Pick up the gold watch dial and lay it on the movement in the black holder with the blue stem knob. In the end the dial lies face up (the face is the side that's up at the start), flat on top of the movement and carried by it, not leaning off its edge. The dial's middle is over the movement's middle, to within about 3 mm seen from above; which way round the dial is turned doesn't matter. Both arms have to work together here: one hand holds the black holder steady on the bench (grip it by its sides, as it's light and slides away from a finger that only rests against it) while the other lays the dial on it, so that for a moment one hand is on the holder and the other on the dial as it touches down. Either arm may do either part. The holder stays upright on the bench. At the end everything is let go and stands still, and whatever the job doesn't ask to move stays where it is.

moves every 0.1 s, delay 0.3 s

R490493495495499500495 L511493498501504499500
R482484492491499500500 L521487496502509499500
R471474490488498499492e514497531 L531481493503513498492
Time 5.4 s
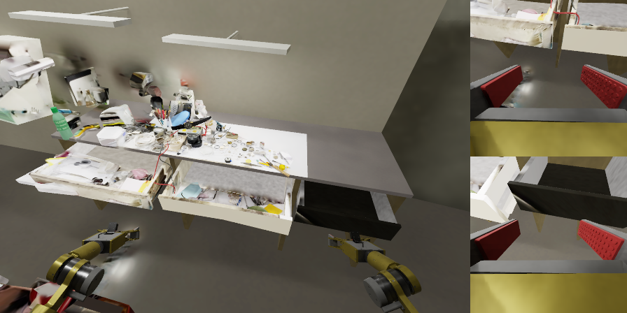C538 R609703378501567574600500498084e613645238 L395700383499566575600501501085e390645241 E500539

R464470487485497499495e516494545 L538477492504515498492
R463467488484496499492 L540476491504516498489
R462467488484497499495 L541475491504516497495
R461467488485497499492e491483560 L540475491504516497494
R460467488484497500495e491478561 L540475491504516498495
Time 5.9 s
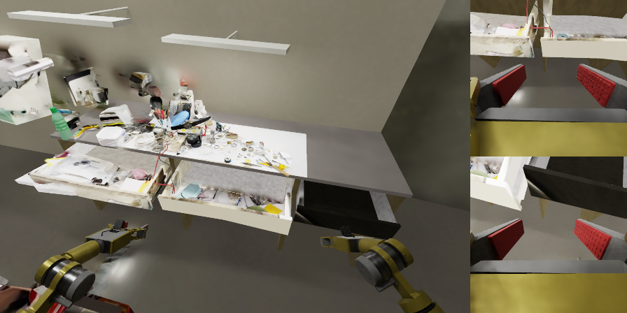C538 R596695370501583556600498502076e615643251 L411689381517561577598496481075e381643239 E500539

R464468488484497499492 L540476491504516498492
R460467488484497500495 L540475492504516497500
R460468487484497500492 L539476492504516497493
R460468487484497500495e474463546 L539475492505516498495
R466473489486498500494e483465538 L532480493504513499494
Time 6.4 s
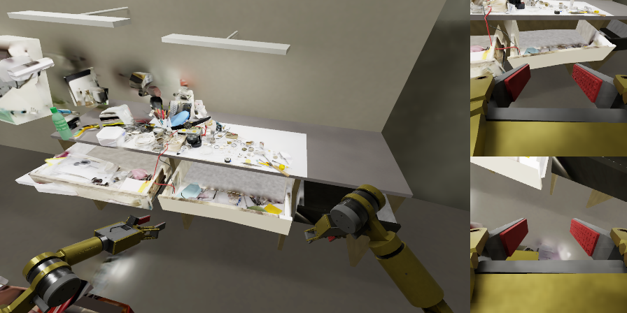C538 R576680361500597526600498509065e606634280 L434675376544554572588492452065e366638243 E500539

R476478492490498499500 L526485495503511499500e478482524
R486487497495499500500 L513493498502506500500e484487516
R495495502
R500498502 L498503499
R500498501 L498503499
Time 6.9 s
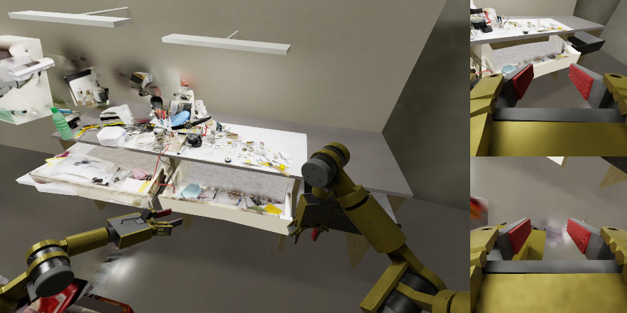C538 R559668353500600500599500514057e593619298 L452663373563546563573492432057e354631253 E500539

L498503500
hold
hold
hold
hold
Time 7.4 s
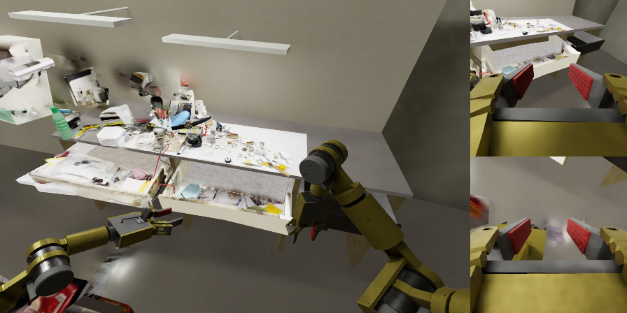C538 R558668353500600500599500514057e592618299 L452663373563546563573493432057e353630255 E500539

L500500502e501500501
L500498509501498499500e503501503
L500495518503496498500e505502506
L502492526506496497500e508503508
L505488530508496496500e510504511
L509485532508496496500e512504514
L516483530509498496500e515504517
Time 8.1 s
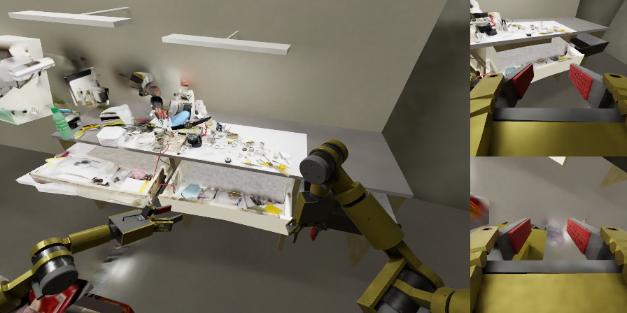C538 R558668354500600500599500514057e592618299 L451662378561543566575494435057e354630257 E500539

L525480527510500495500e516504519
L534480520510503495500e517503520
L543481511511507496500e518502521
L550485502509511496500e519501522
L558491492507514497500e520499524
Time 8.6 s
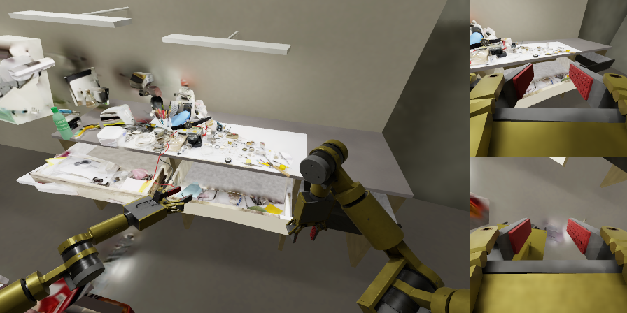C538 R558668354500600500599500514057e592618299 L460653393562525574577497437057e361632265 E500539

L561496482505516498500e521499522
L562505472504518500500e522498521
L559515466502519503500e521497521
L554520461499519504500e519495520
L546525459498518506500e517494519
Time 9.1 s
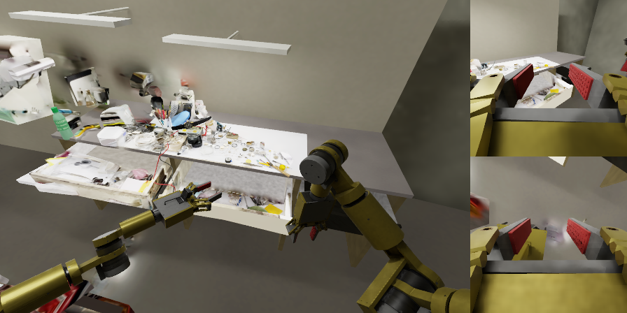C538 R558668354500600500599500514057e592618299 L489648389580512559560501420057e371632276 E500539

L537528460497517507500e516494516
L527528464497515507500e514495514
L519525470497511506500e511495511
L512519478497508505500e508496508
L507511487498505503500e505498505
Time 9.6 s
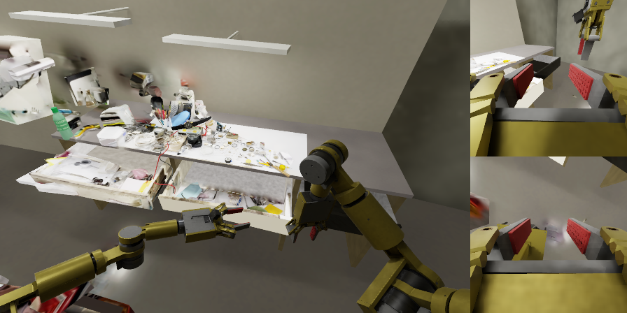C538 R558668354500600500599500514057e592618299 L514661367593521529529502404057e380629285 E500539

L503504496e502499502
hold
hold
hold
hold
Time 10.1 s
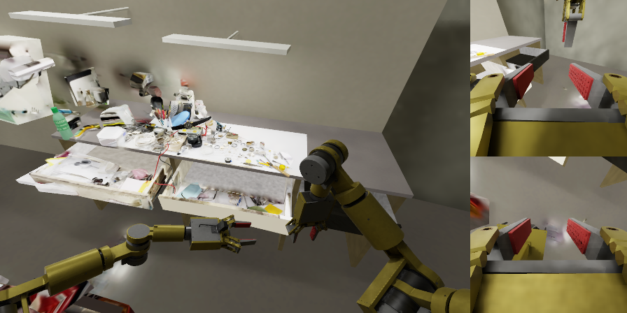C538 R558668354500600500599500514057e592618299 L518668359594527519519500402057e384628289 E500539

B505502499
B510504499
B514505500
B517507500
B518507500
B518507500
B518507500
B518507500
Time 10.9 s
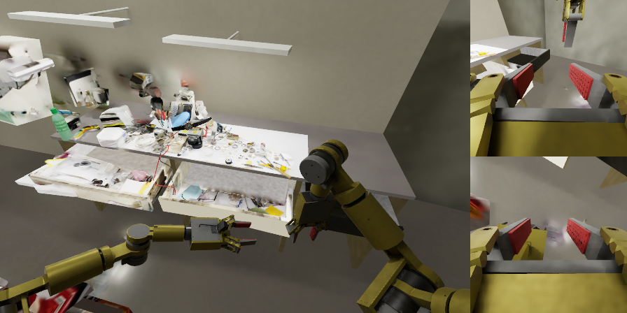C538 R560669352500600500599500514057e594619297 L520669357594527519520500402057e385629286 E500539

B518507500
B518507500
B518507500
B518507500
B518507500
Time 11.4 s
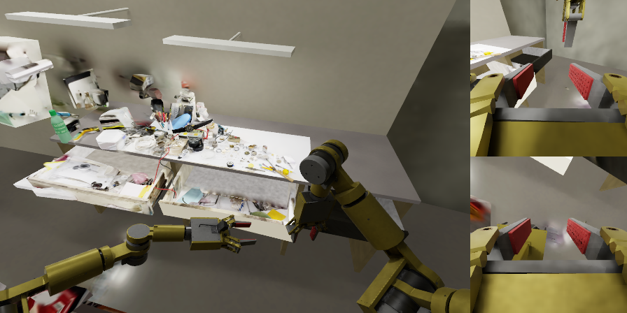C538 R557670354500600500599500513057e591620299 L517670360594527518519500402057e382630290 E500539

B518507500
B518507500
B518507500
B518507500
B518507500
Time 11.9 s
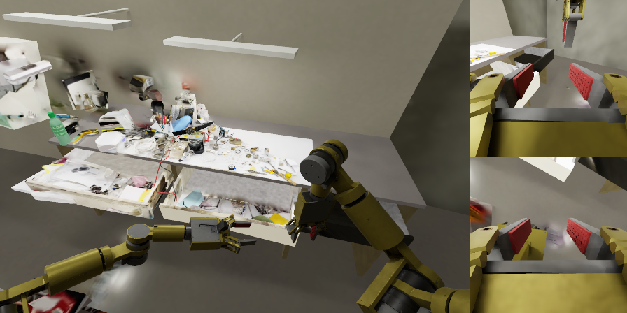C538 R557665354500600500599500514057e591616300 L517666359594528519520500402057e382626288 E500539

B518507500
B518507500
B518507500
B518507500
B518507500
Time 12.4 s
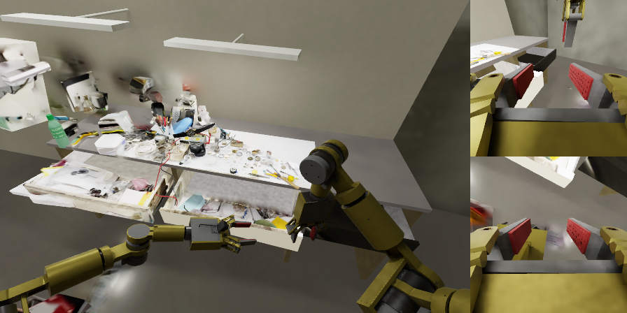C538 R559667352500600500599500514057e593618298 L519668357594527519520500402057e385628286 E500539

B518507500
B518507500
B518508500
B518508500
B518508501
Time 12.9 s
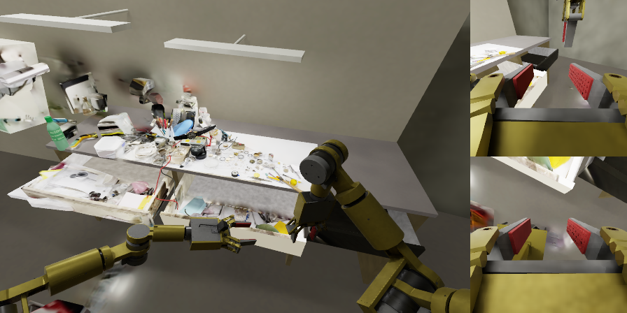C538 R555668353500600500599500515057e589618299 L515668358594527520521500402057e381628286 E500539

B518507501
B518507500
B518507500
B518507500
B518507500
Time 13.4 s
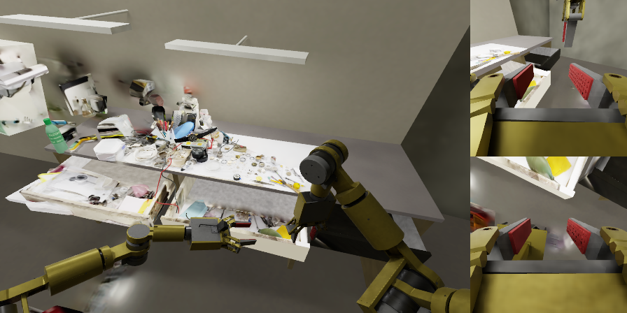C538 R558664357500600500599500514057e591614303 L518664363594527519519500402057e383624292 E500539

B518507500
B518507500
B519507500
B519507500
B519507500
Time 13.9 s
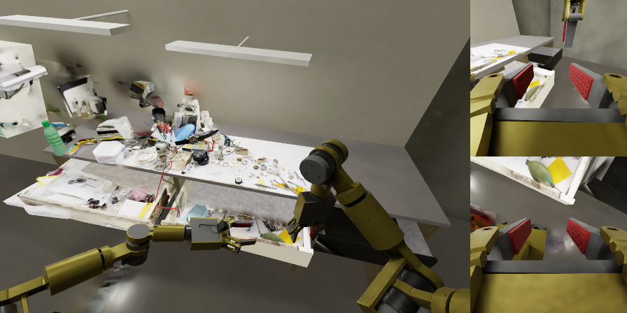C538 R557667351500600500599500513057e590617296 L517667357594527518519500402057e381627287 E500539

B518507500
B518507500
B518507500
B518507500
B518507500
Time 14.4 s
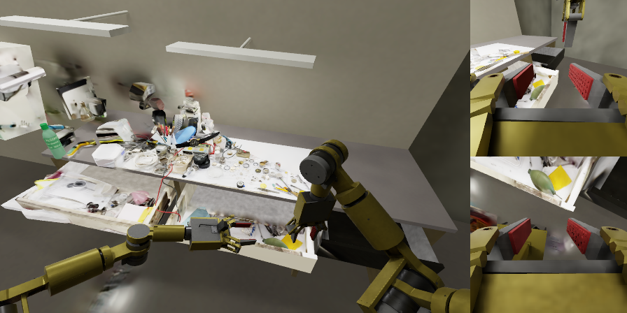C539 R558668350500600500599500514057e592619295 L518669355594527519519500402057e383629285 E500539

B518507501
B518507501
B518507500
B518507500
B518507500
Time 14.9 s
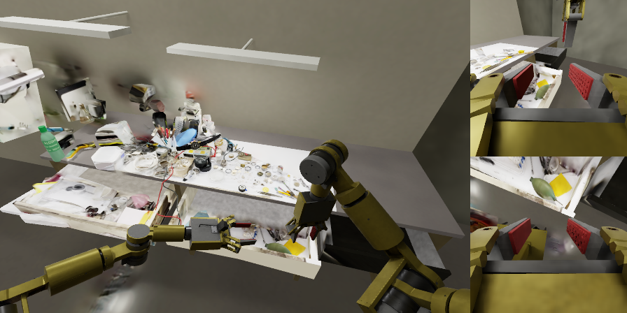C538 R556668353500600500599500513057e589618299 L516668359594527518519500402057e381628289 E500539

B518507500
B518507500
B518507500
B518507500
B518507500
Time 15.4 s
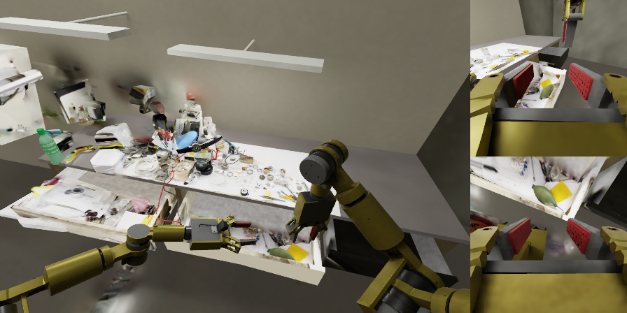C538 R557667354500600500599500514057e590618299 L517668359594527519519500402057e382628289 E500539

B518507500
B518507500
B518507500
B518507500
B518508500
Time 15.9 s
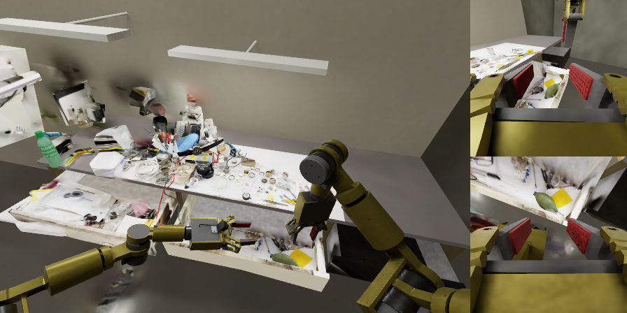C537 R557669353500600500599500515057e592619299 L517669359594527520520500402057e383629286 E500539

B518508500
B518508500
B518507500
B518507501
B518507501
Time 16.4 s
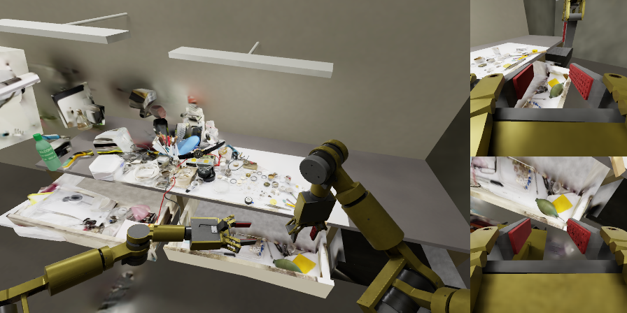C538 R558668350500600500599500513057e591619296 L518668356594527518519500402057e383628286 E500539

B518507500
B518507500
B518507500
B518507500
B518507500
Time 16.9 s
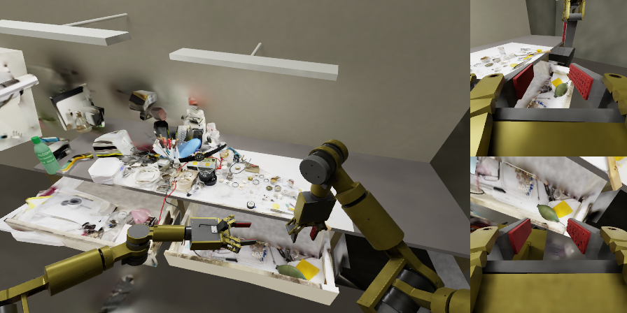C538 R558666353500600500599500514057e592616299 L518666359594527519520500402057e384626287 E500539

B518507500
B518507500
B518507500
B518507500
B518507500
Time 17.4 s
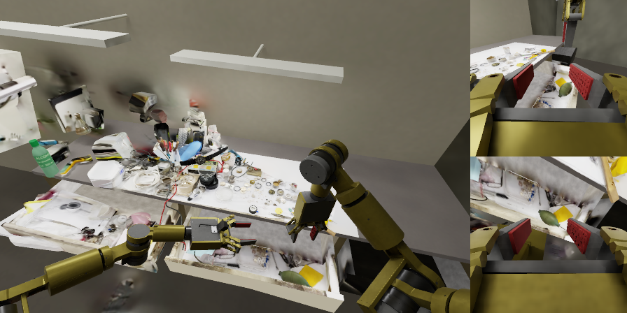C539 R556669352500600500599500514057e590619298 L516669357594527519520500402057e382629286 E500539

B518507500
B518507500
B518507500
B518507501
B518507501
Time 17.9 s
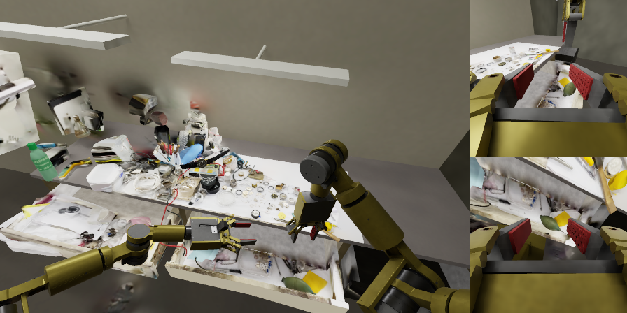C539 R561668351500600500599500514057e595619297 L521668357594527519520500402057e387628286 E500539

B518507500
B518507500
B518507500
B518507500
B518507500
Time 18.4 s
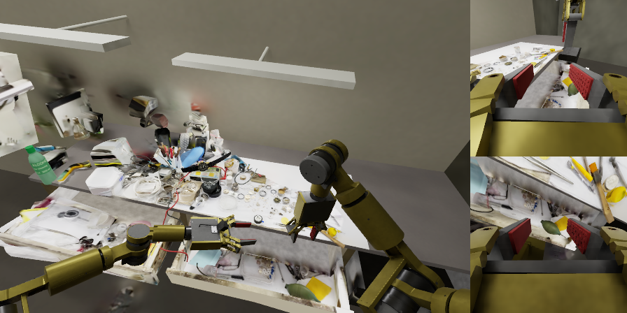C539 R555672353500600500599500513057e588622299 L515672359594527518518500402057e380632290 E500539

B518507500
B518507500
B518507500
B518507500
B518507500
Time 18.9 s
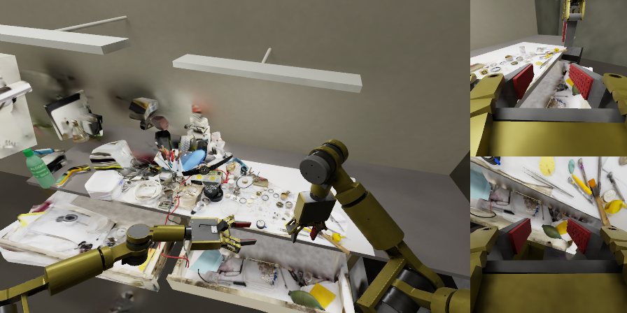C538 R557671356500600500599500514057e591621302 L517671361594527519520500402057e383631289 E500539

B518507500
B518508500
B518508500
B518507500
B518507501
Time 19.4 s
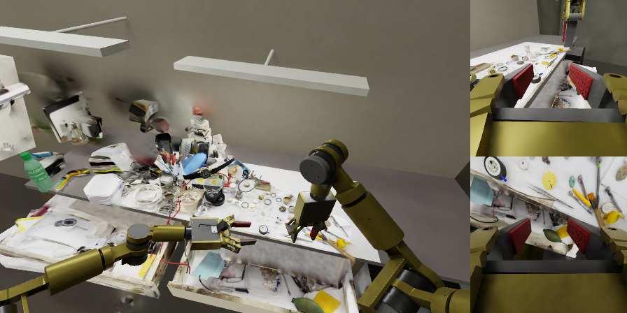C539 R555667353500600500599500514057e589618299 L515668359594527519519500402057e380628288 E500539

B518507500
B514505500
B509504500
B505502500
hold
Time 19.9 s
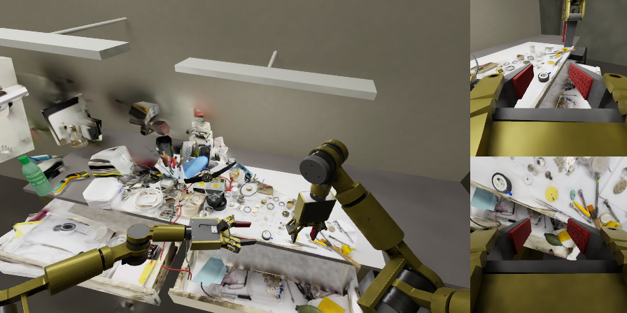C539 R557669348500600500599500512057e590619293 L517669354595527518518500402057e382629285 E500539

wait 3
R500504504500503500483 L504503502
R501507508500507500483 L509506504
R501508509500508500488 L511506505
R500508509500507500500e510495506 L511505505
R500508508500507500500e512494508 L511506505
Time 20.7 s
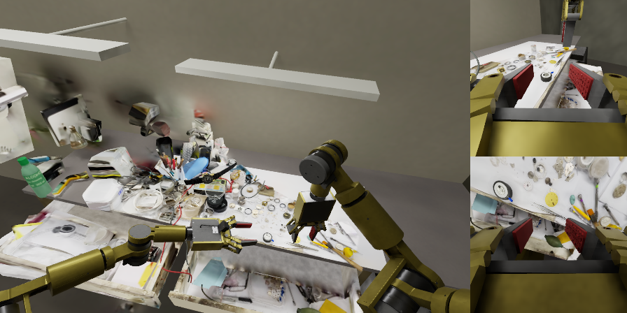C539 R556669353500600500600500510044e590618297 L517669358594528518519500402057e383628288 E500539

R504507509500507499500 L511506504
R501506508500506500500 L510505504
R500506507500506500500 L509504504
R500505505500505500500e508495505 L507503503
R500505504500504500500e510495506 L506503502e512502499
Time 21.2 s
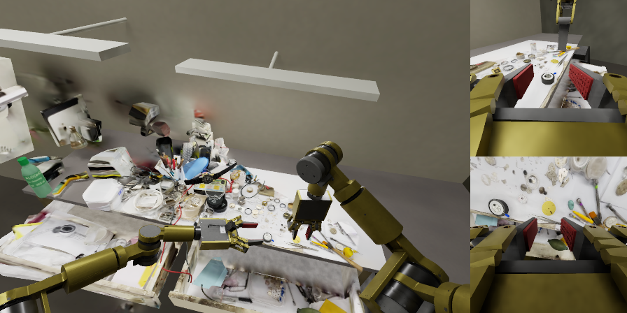C539 R557673357500600500600500496037e592616299 L523673360594528518519500402057e390628289 E500539

R503506505500503499500 L506504502e512501499
R501506503500503500500 L506504502
R501506503 L504503502
R501506503500502500500e507496503 L504503502
R500505502e507495504 L503503501
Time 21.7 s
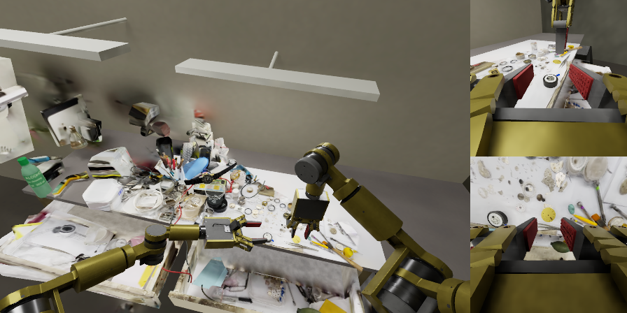C539 R557676360500600500599500488037e594614301 L526674362594528518519500402057e396628290 E500539

R502503502500502499500 L503502501
R501503502 L503502501
R500503502500502500500 L503502501
R500503502 L502502501
R500503501e507496503 L502501501
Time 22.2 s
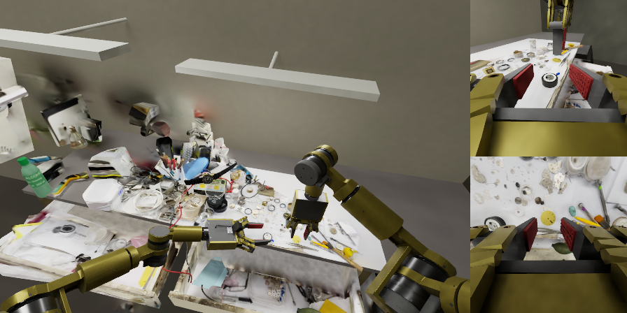C539 R557678361500600500599500484037e596614302 L528676362594528518519500402057e399628290 E500539

R500503501500501500500e508495504 L502501501
R502501501
R501501500 L501501501
R500502500
R500503500 L501501500
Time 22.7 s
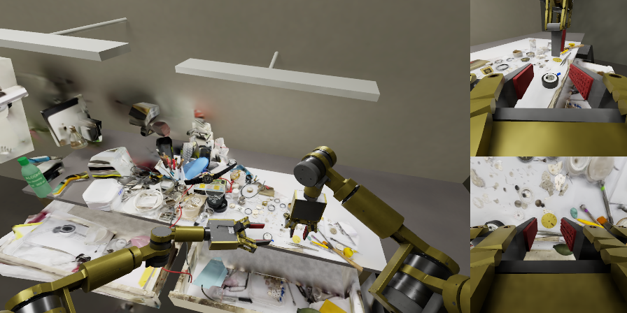C539 R557680362500600500598500482037e598613303 L529677363594528518519500402057e401628290 E500539

R500503500 L501502500
R500502500
R500502500e506496503 L501501501
R500503500e507496503 L501502500
R502503501
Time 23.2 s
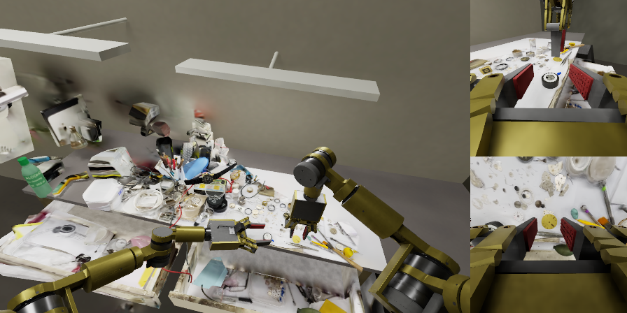C539 R557680362500600500598500482037e598613303 L530678363594528518519500402057e402628290 E500539

R501502500 L501501500
L501501501e499497504
Le498497504
hold
hold
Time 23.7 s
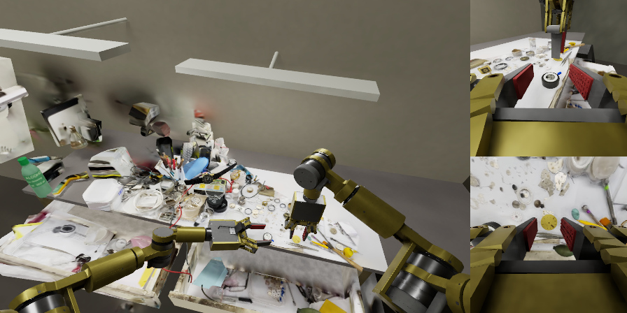C539 R557682362500600500598500482037e600612303 L531678363595527518519500402057e403627290 E500539

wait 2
R500501500 L499501500
R500502500 L499502500
R500502499 L500503500
L500502500
R500501500 L500501500
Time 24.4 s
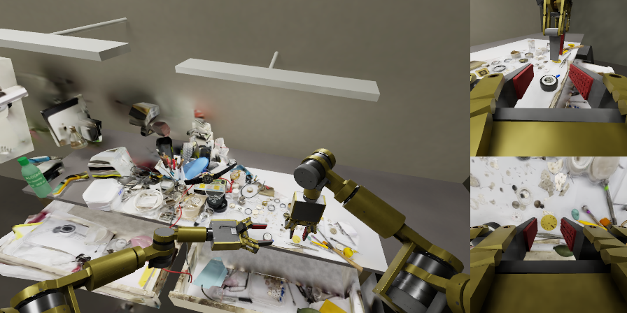C539 R557682362500600500598500482037e600612303 L531678362595527518518500402057e403627291 E500539

R499502500 L500502501
R499502499 L500502501
L501501500
R500501500e505497503 L500502500
R500501500e505496503 L500502500
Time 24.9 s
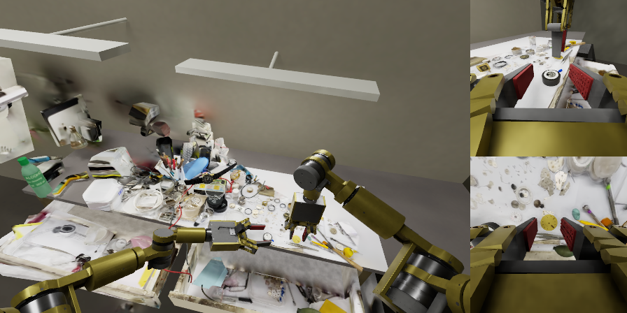C539 R557683362500600500598500482037e600612303 L530680363594528518519500402057e403627291 E500539

R502501501 L500502501
hold
R500502500 L500501500
R499502500 L500502500
R499502499 L500503500
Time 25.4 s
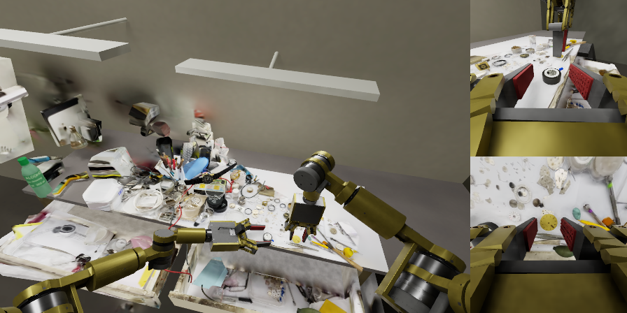C539 R557683362500600500598500482037e601612303 L530681363594528518519500402057e404626292 E500539

hold
R500502500 L500502501e500496504
Le501496505
R499502500 L500502500
L500502500
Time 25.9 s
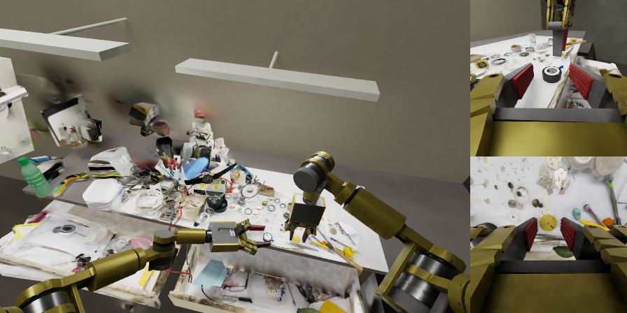C539 R557684362500600500598500481037e601612303 L530682363594527518519500402057e405626292 E500539

L500502500
R500501499 L500502500
R500502499 L501502500
hold
R500502500
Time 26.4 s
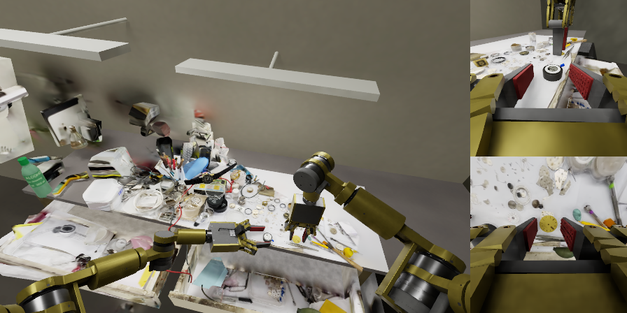C539 R557684362500600500598500481037e601612303 L530683364594528518519500402057e405625293 E500539

Re504496503
R500502500e504496503
hold
R500501500
R500500500
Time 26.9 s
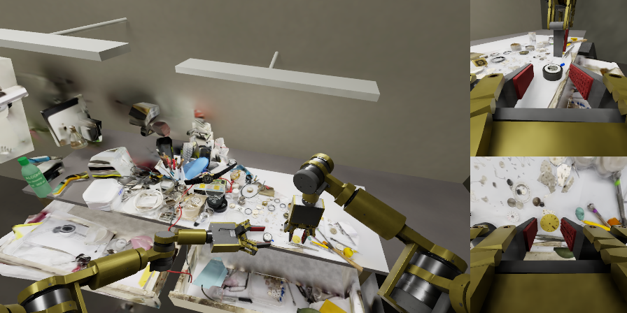C539 R556685362500600500598500482037e602612303 L530683364594528518519500402057e406625293 E500539

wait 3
R500500500500500500495 L501499500
R500500500500500500495 L501498500
R500500500500500500495 L501498499
R500500500500500500495 L501498499
R500500500500500500495 L501498500
R500500500500500500495 L501499500500500500495
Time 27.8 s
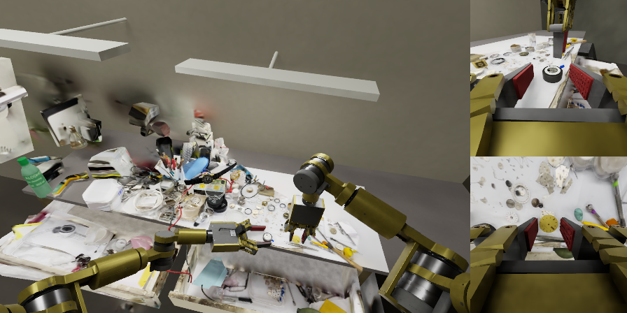C539 R557685362500600500598500482035e602611304 L531682364595527518519500402057e406625293 E500539

R500500500500500500495 L501500500500500500495
R500500500500500500495 L500500500500500500495
R499500500500500500495 L500500500500500500495
R499500500500500500495 L500500500500500500495
R500500500500500500495 L500500500500500500495
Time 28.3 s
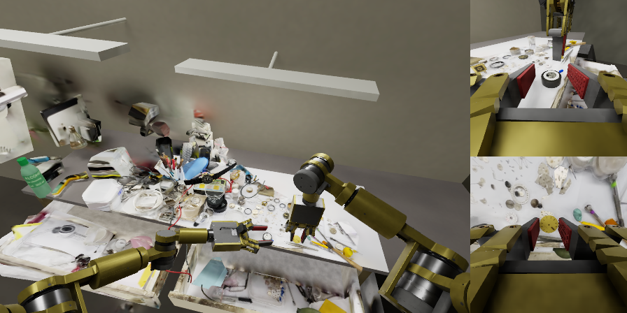C539 R557685362500600500598500482030e602611304 L532681364595527518518500402051e406625293 E500539

R500500500500500500495 L500500500500500500495
R500500500500500500508 L500500500500500500495
L500500500500500500495
L500500500500500500495
L500500500500500500495
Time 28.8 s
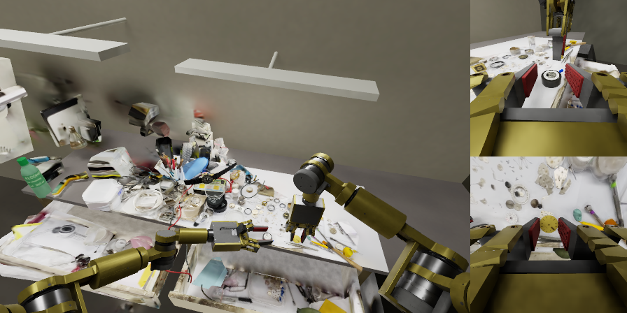C539 R557685362500600500598500482029e602611304 L532681364595527518518500402042e406625293 E500539

L500500500500500500495
L500500500500500500495
L500500500500500500495
L500500500500500500495
L500500500500500500508
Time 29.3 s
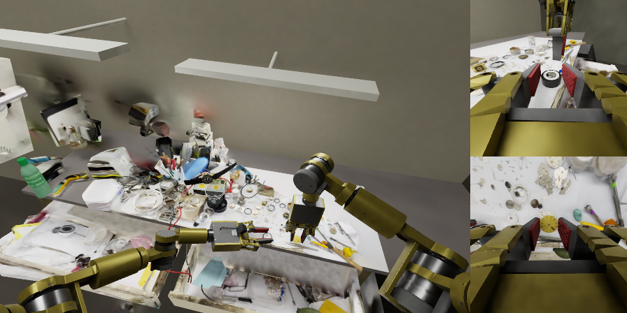C539 R557685362500600500598500482029e602611304 L532681364595527518518500402034e406625293 E500539

hold
hold
hold
hold
hold
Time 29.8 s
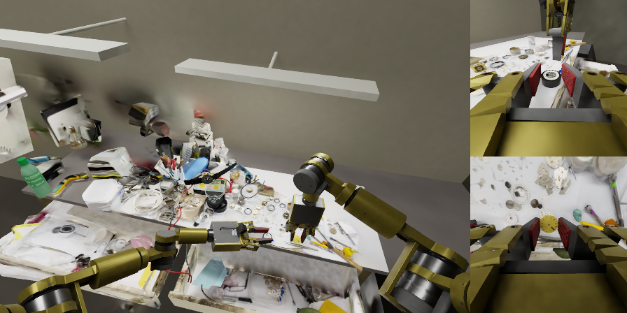C539 R557685362500600500598500482029e602611304 L532681364595527518518500402033e406625293 E500539

R499497500
R499493500
R493487499500497501500
R487482498500494501500
R478480496500489500500
R471480495500485500500
R469480495500484500500
R469480495500484500500
R473484496500486500500
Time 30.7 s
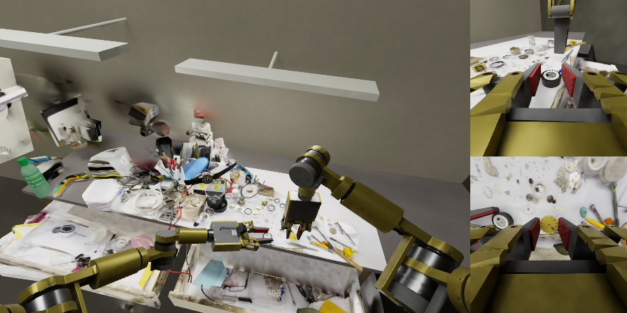C539 R550678361500600500600500494029e599608306 L532681364595527518518500402033e406625293 E500539

R479487496500489500500
R489493498500495500500
R497498500
hold
hold
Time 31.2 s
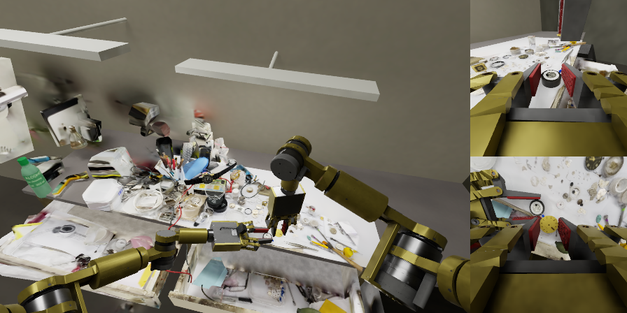C539 R537670359500600500598500518029e590602310 L532681364595527518518500402033e406625293 E500539

hold
R498501501
R496502502
R494503504
R493504505
R495502502
R496502502
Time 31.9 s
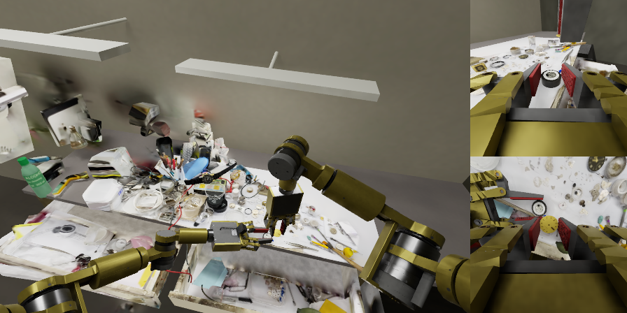C539 R536670359500600499598500518029e589601310 L532681364595527518518500402033e406625293 E500539

R495503504
R495502503
R496502502
R496503503e500496502
R496503503e500496502
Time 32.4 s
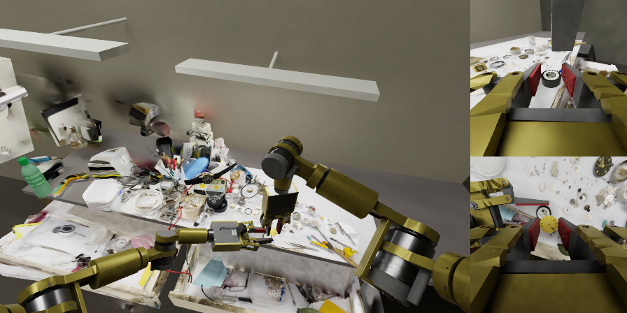C539 R533672361500600499598500518029e586599310 L532681364595527518518500402033e406625293 E500539

R497502502
R497502501
R498503501
R499503501
R499503501501499500500
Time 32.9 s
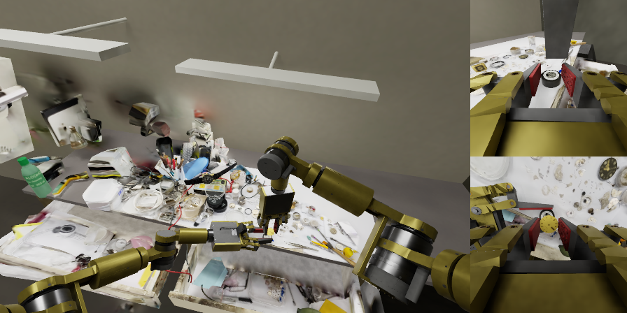C539 R531673362500600499598500518029e584597311 L532681364595527518518500402033e406625293 E500539

R499503501
R499503500
R500502500
R500502500
R500503500
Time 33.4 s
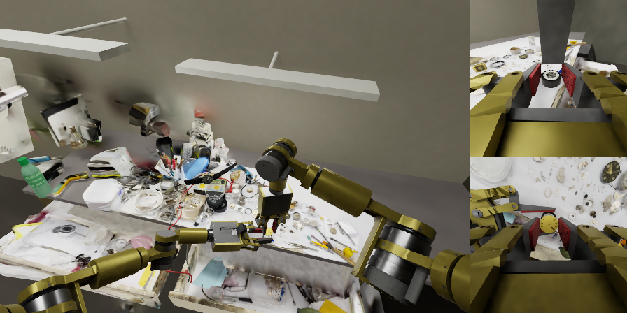C539 R530674363500600500598500519029e584597311 L532681364595527518518500402033e406625293 E500539

R500502500
R500502500
R500503500
R500503500
R500503500
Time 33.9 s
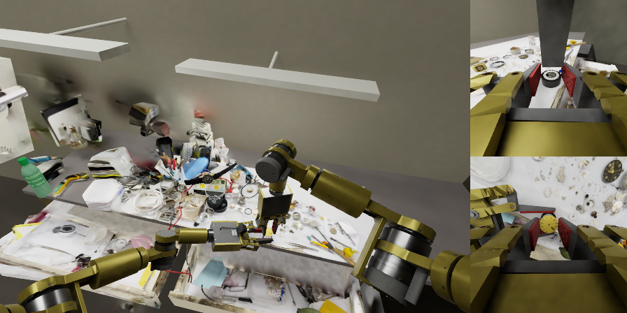C539 R530675363500600500598500519029e584598311 L532681364595527518518500402033e406625293 E500539

hold
R500502499
R500502499
R500502500
hold
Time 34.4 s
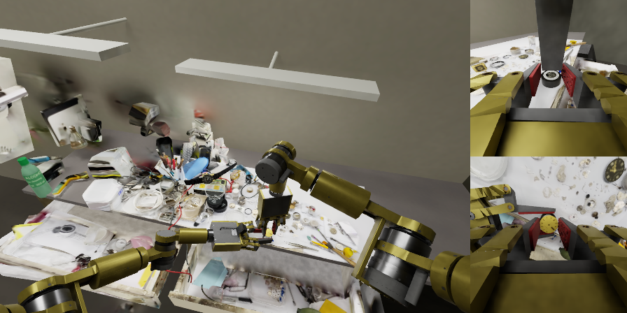C539 R530676363500600500598500519029e584598311 L532681364595527518518500402033e406625293 E500539

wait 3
R500501500
R499501500
R499502500
R499502500
R500502500
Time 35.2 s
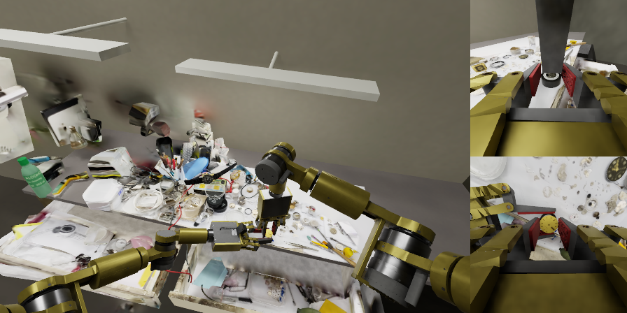C539 R530677363500600500598500519029e584598310 L532681364595527518518500402033e406625293 E500539

R500502500
R500503500
R500503500
R500503500
R500503500
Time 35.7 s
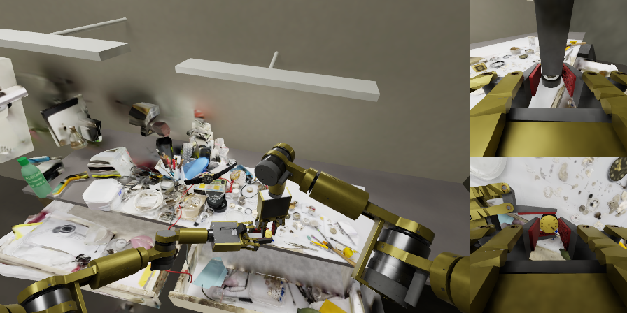C539 R530678363500600500598500519029e583598310 L532681364595527518518500402033e406625293 E500539

R500502499
R500502500
R500503500
R500502500
R500502500
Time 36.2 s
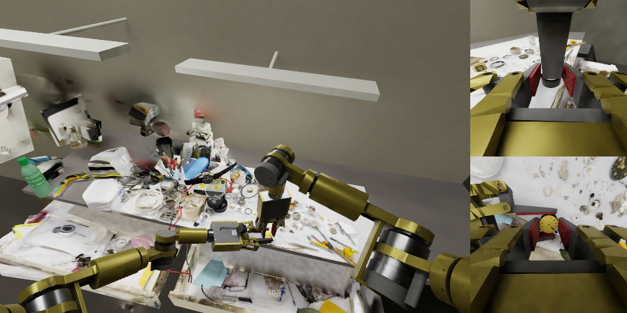C539 R530679363500600500598500519029e583599310 L532681364595527518518500402033e406625293 E500539

R500503500
R500503499
R500502500
R500502500
R500503500
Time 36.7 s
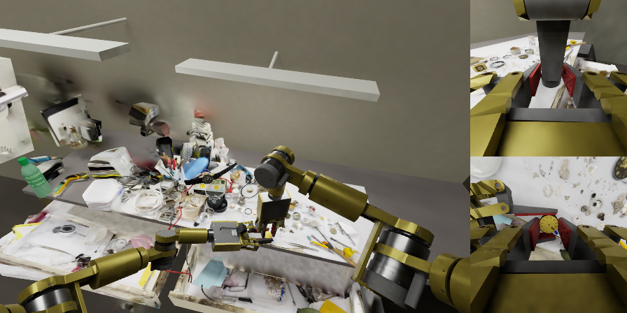C539 R530680363500600500598500519029e583599310 L532681364595527518518500402033e406625293 E500539

R500503500
R500503500
R500502500
R500502500
hold
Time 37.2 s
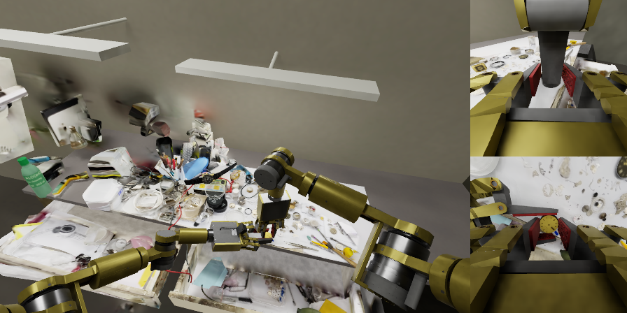C539 R530681363500600500598500519029e583599310 L532681364595527518518500402033e406625293 E500539

R500500500
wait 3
R500500500500500500514
R500500500500500500513
R500500500500500500510
hold
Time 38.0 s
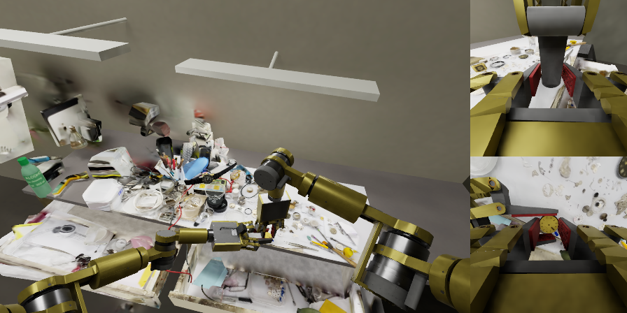C539 R530682363500600500598500519030e583600310 L532681364595527518518500402033e406625293 E500539

hold
hold
hold
R500496500 L500500500500500500517
R500492500 L500500500500500500517
R500489500 L500500500500500500514
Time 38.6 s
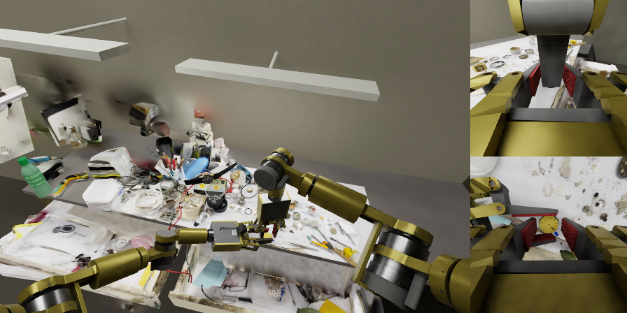C539 R530682363500600500598500519040e583599310 L532681364595527518518500402033e406625293 E500539

R500487501 L500500500500500500505
R500490501
R500489500
R500487500
R499486501
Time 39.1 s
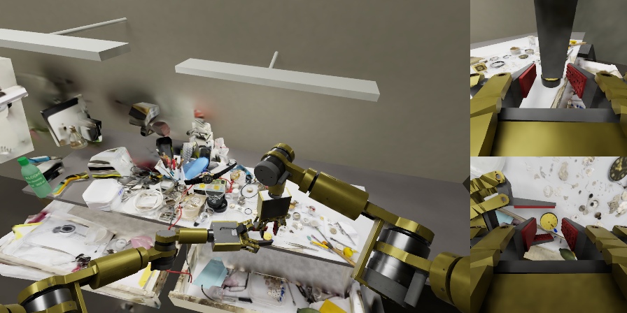C539 R530678363500600500598500520040e583598310 L532681364595527518518500402048e406625293 E500539

R500492501
R500491500 L498498500
R500487500 L496496499
R500485501 L496496499
R500492501 L497499499
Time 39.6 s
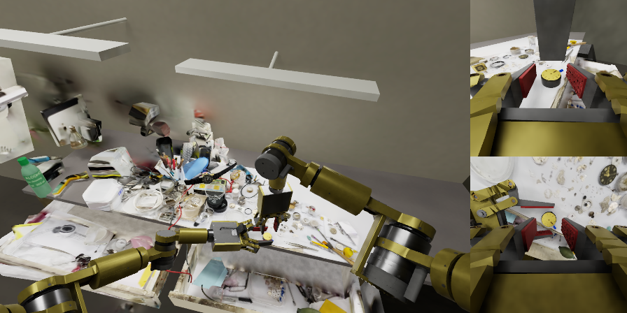C539 R530672363500600500598500520040e583596311 L532681364595527518518500402048e406625293 E500539

R500489501 L493494498
R500483500 L489488497
R499481501 L485485497
R499481501 L484484497
R500484500e504488505 L485485497
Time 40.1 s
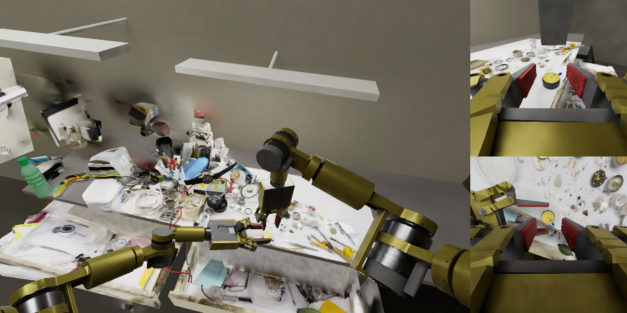C539 R530666363501600500598499519040e583593312 L529677363595526518518500402048e401626292 E500539

R500487500e504489505 L486486497
R502490502 L489490498
R500493501 L492493498
R500496500 L496496499e498503495
Le502504495
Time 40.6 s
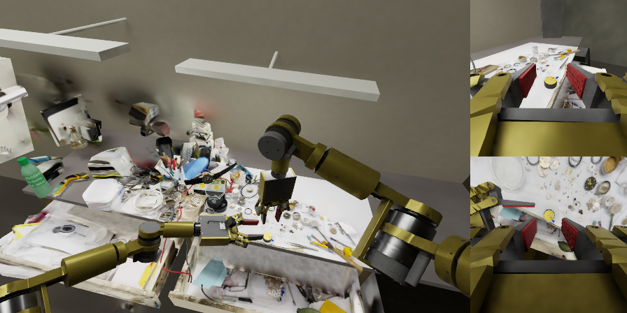C539 R530658363500600500598500519040e584589314 L522669362595527518518500402048e389626292 E500539

hold
hold
hold
hold
hold
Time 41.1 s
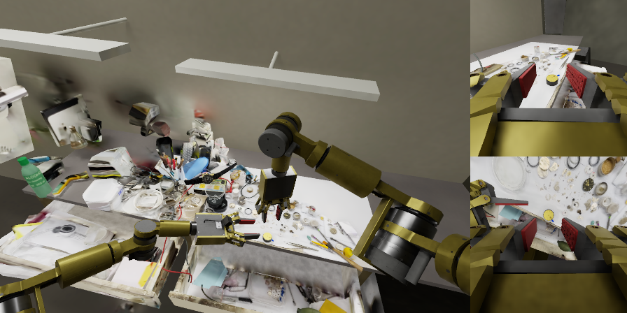C539 R530656363500600500598500520040e584588315 L519669362594527518519501402048e386627291 E500539

hold
hold
hold
hold
hold
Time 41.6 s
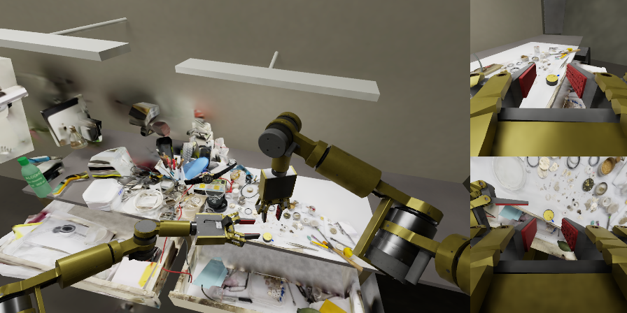C539 R530656363500600500598500519040e584588315 L519669362594527518519501402048e386627291 E500539

hold
hold
hold
hold
hold
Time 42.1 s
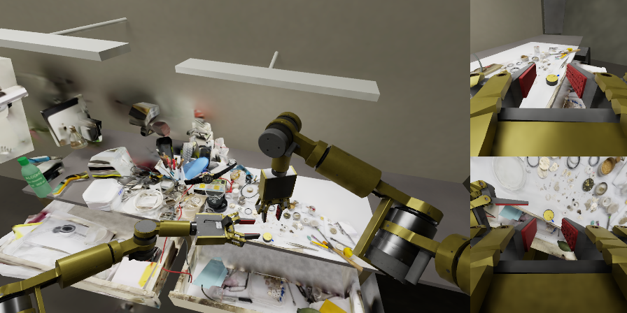C539 R530656363500600500598500519040e584588315 L519669362594527518519501402049e386627291 E500539

done
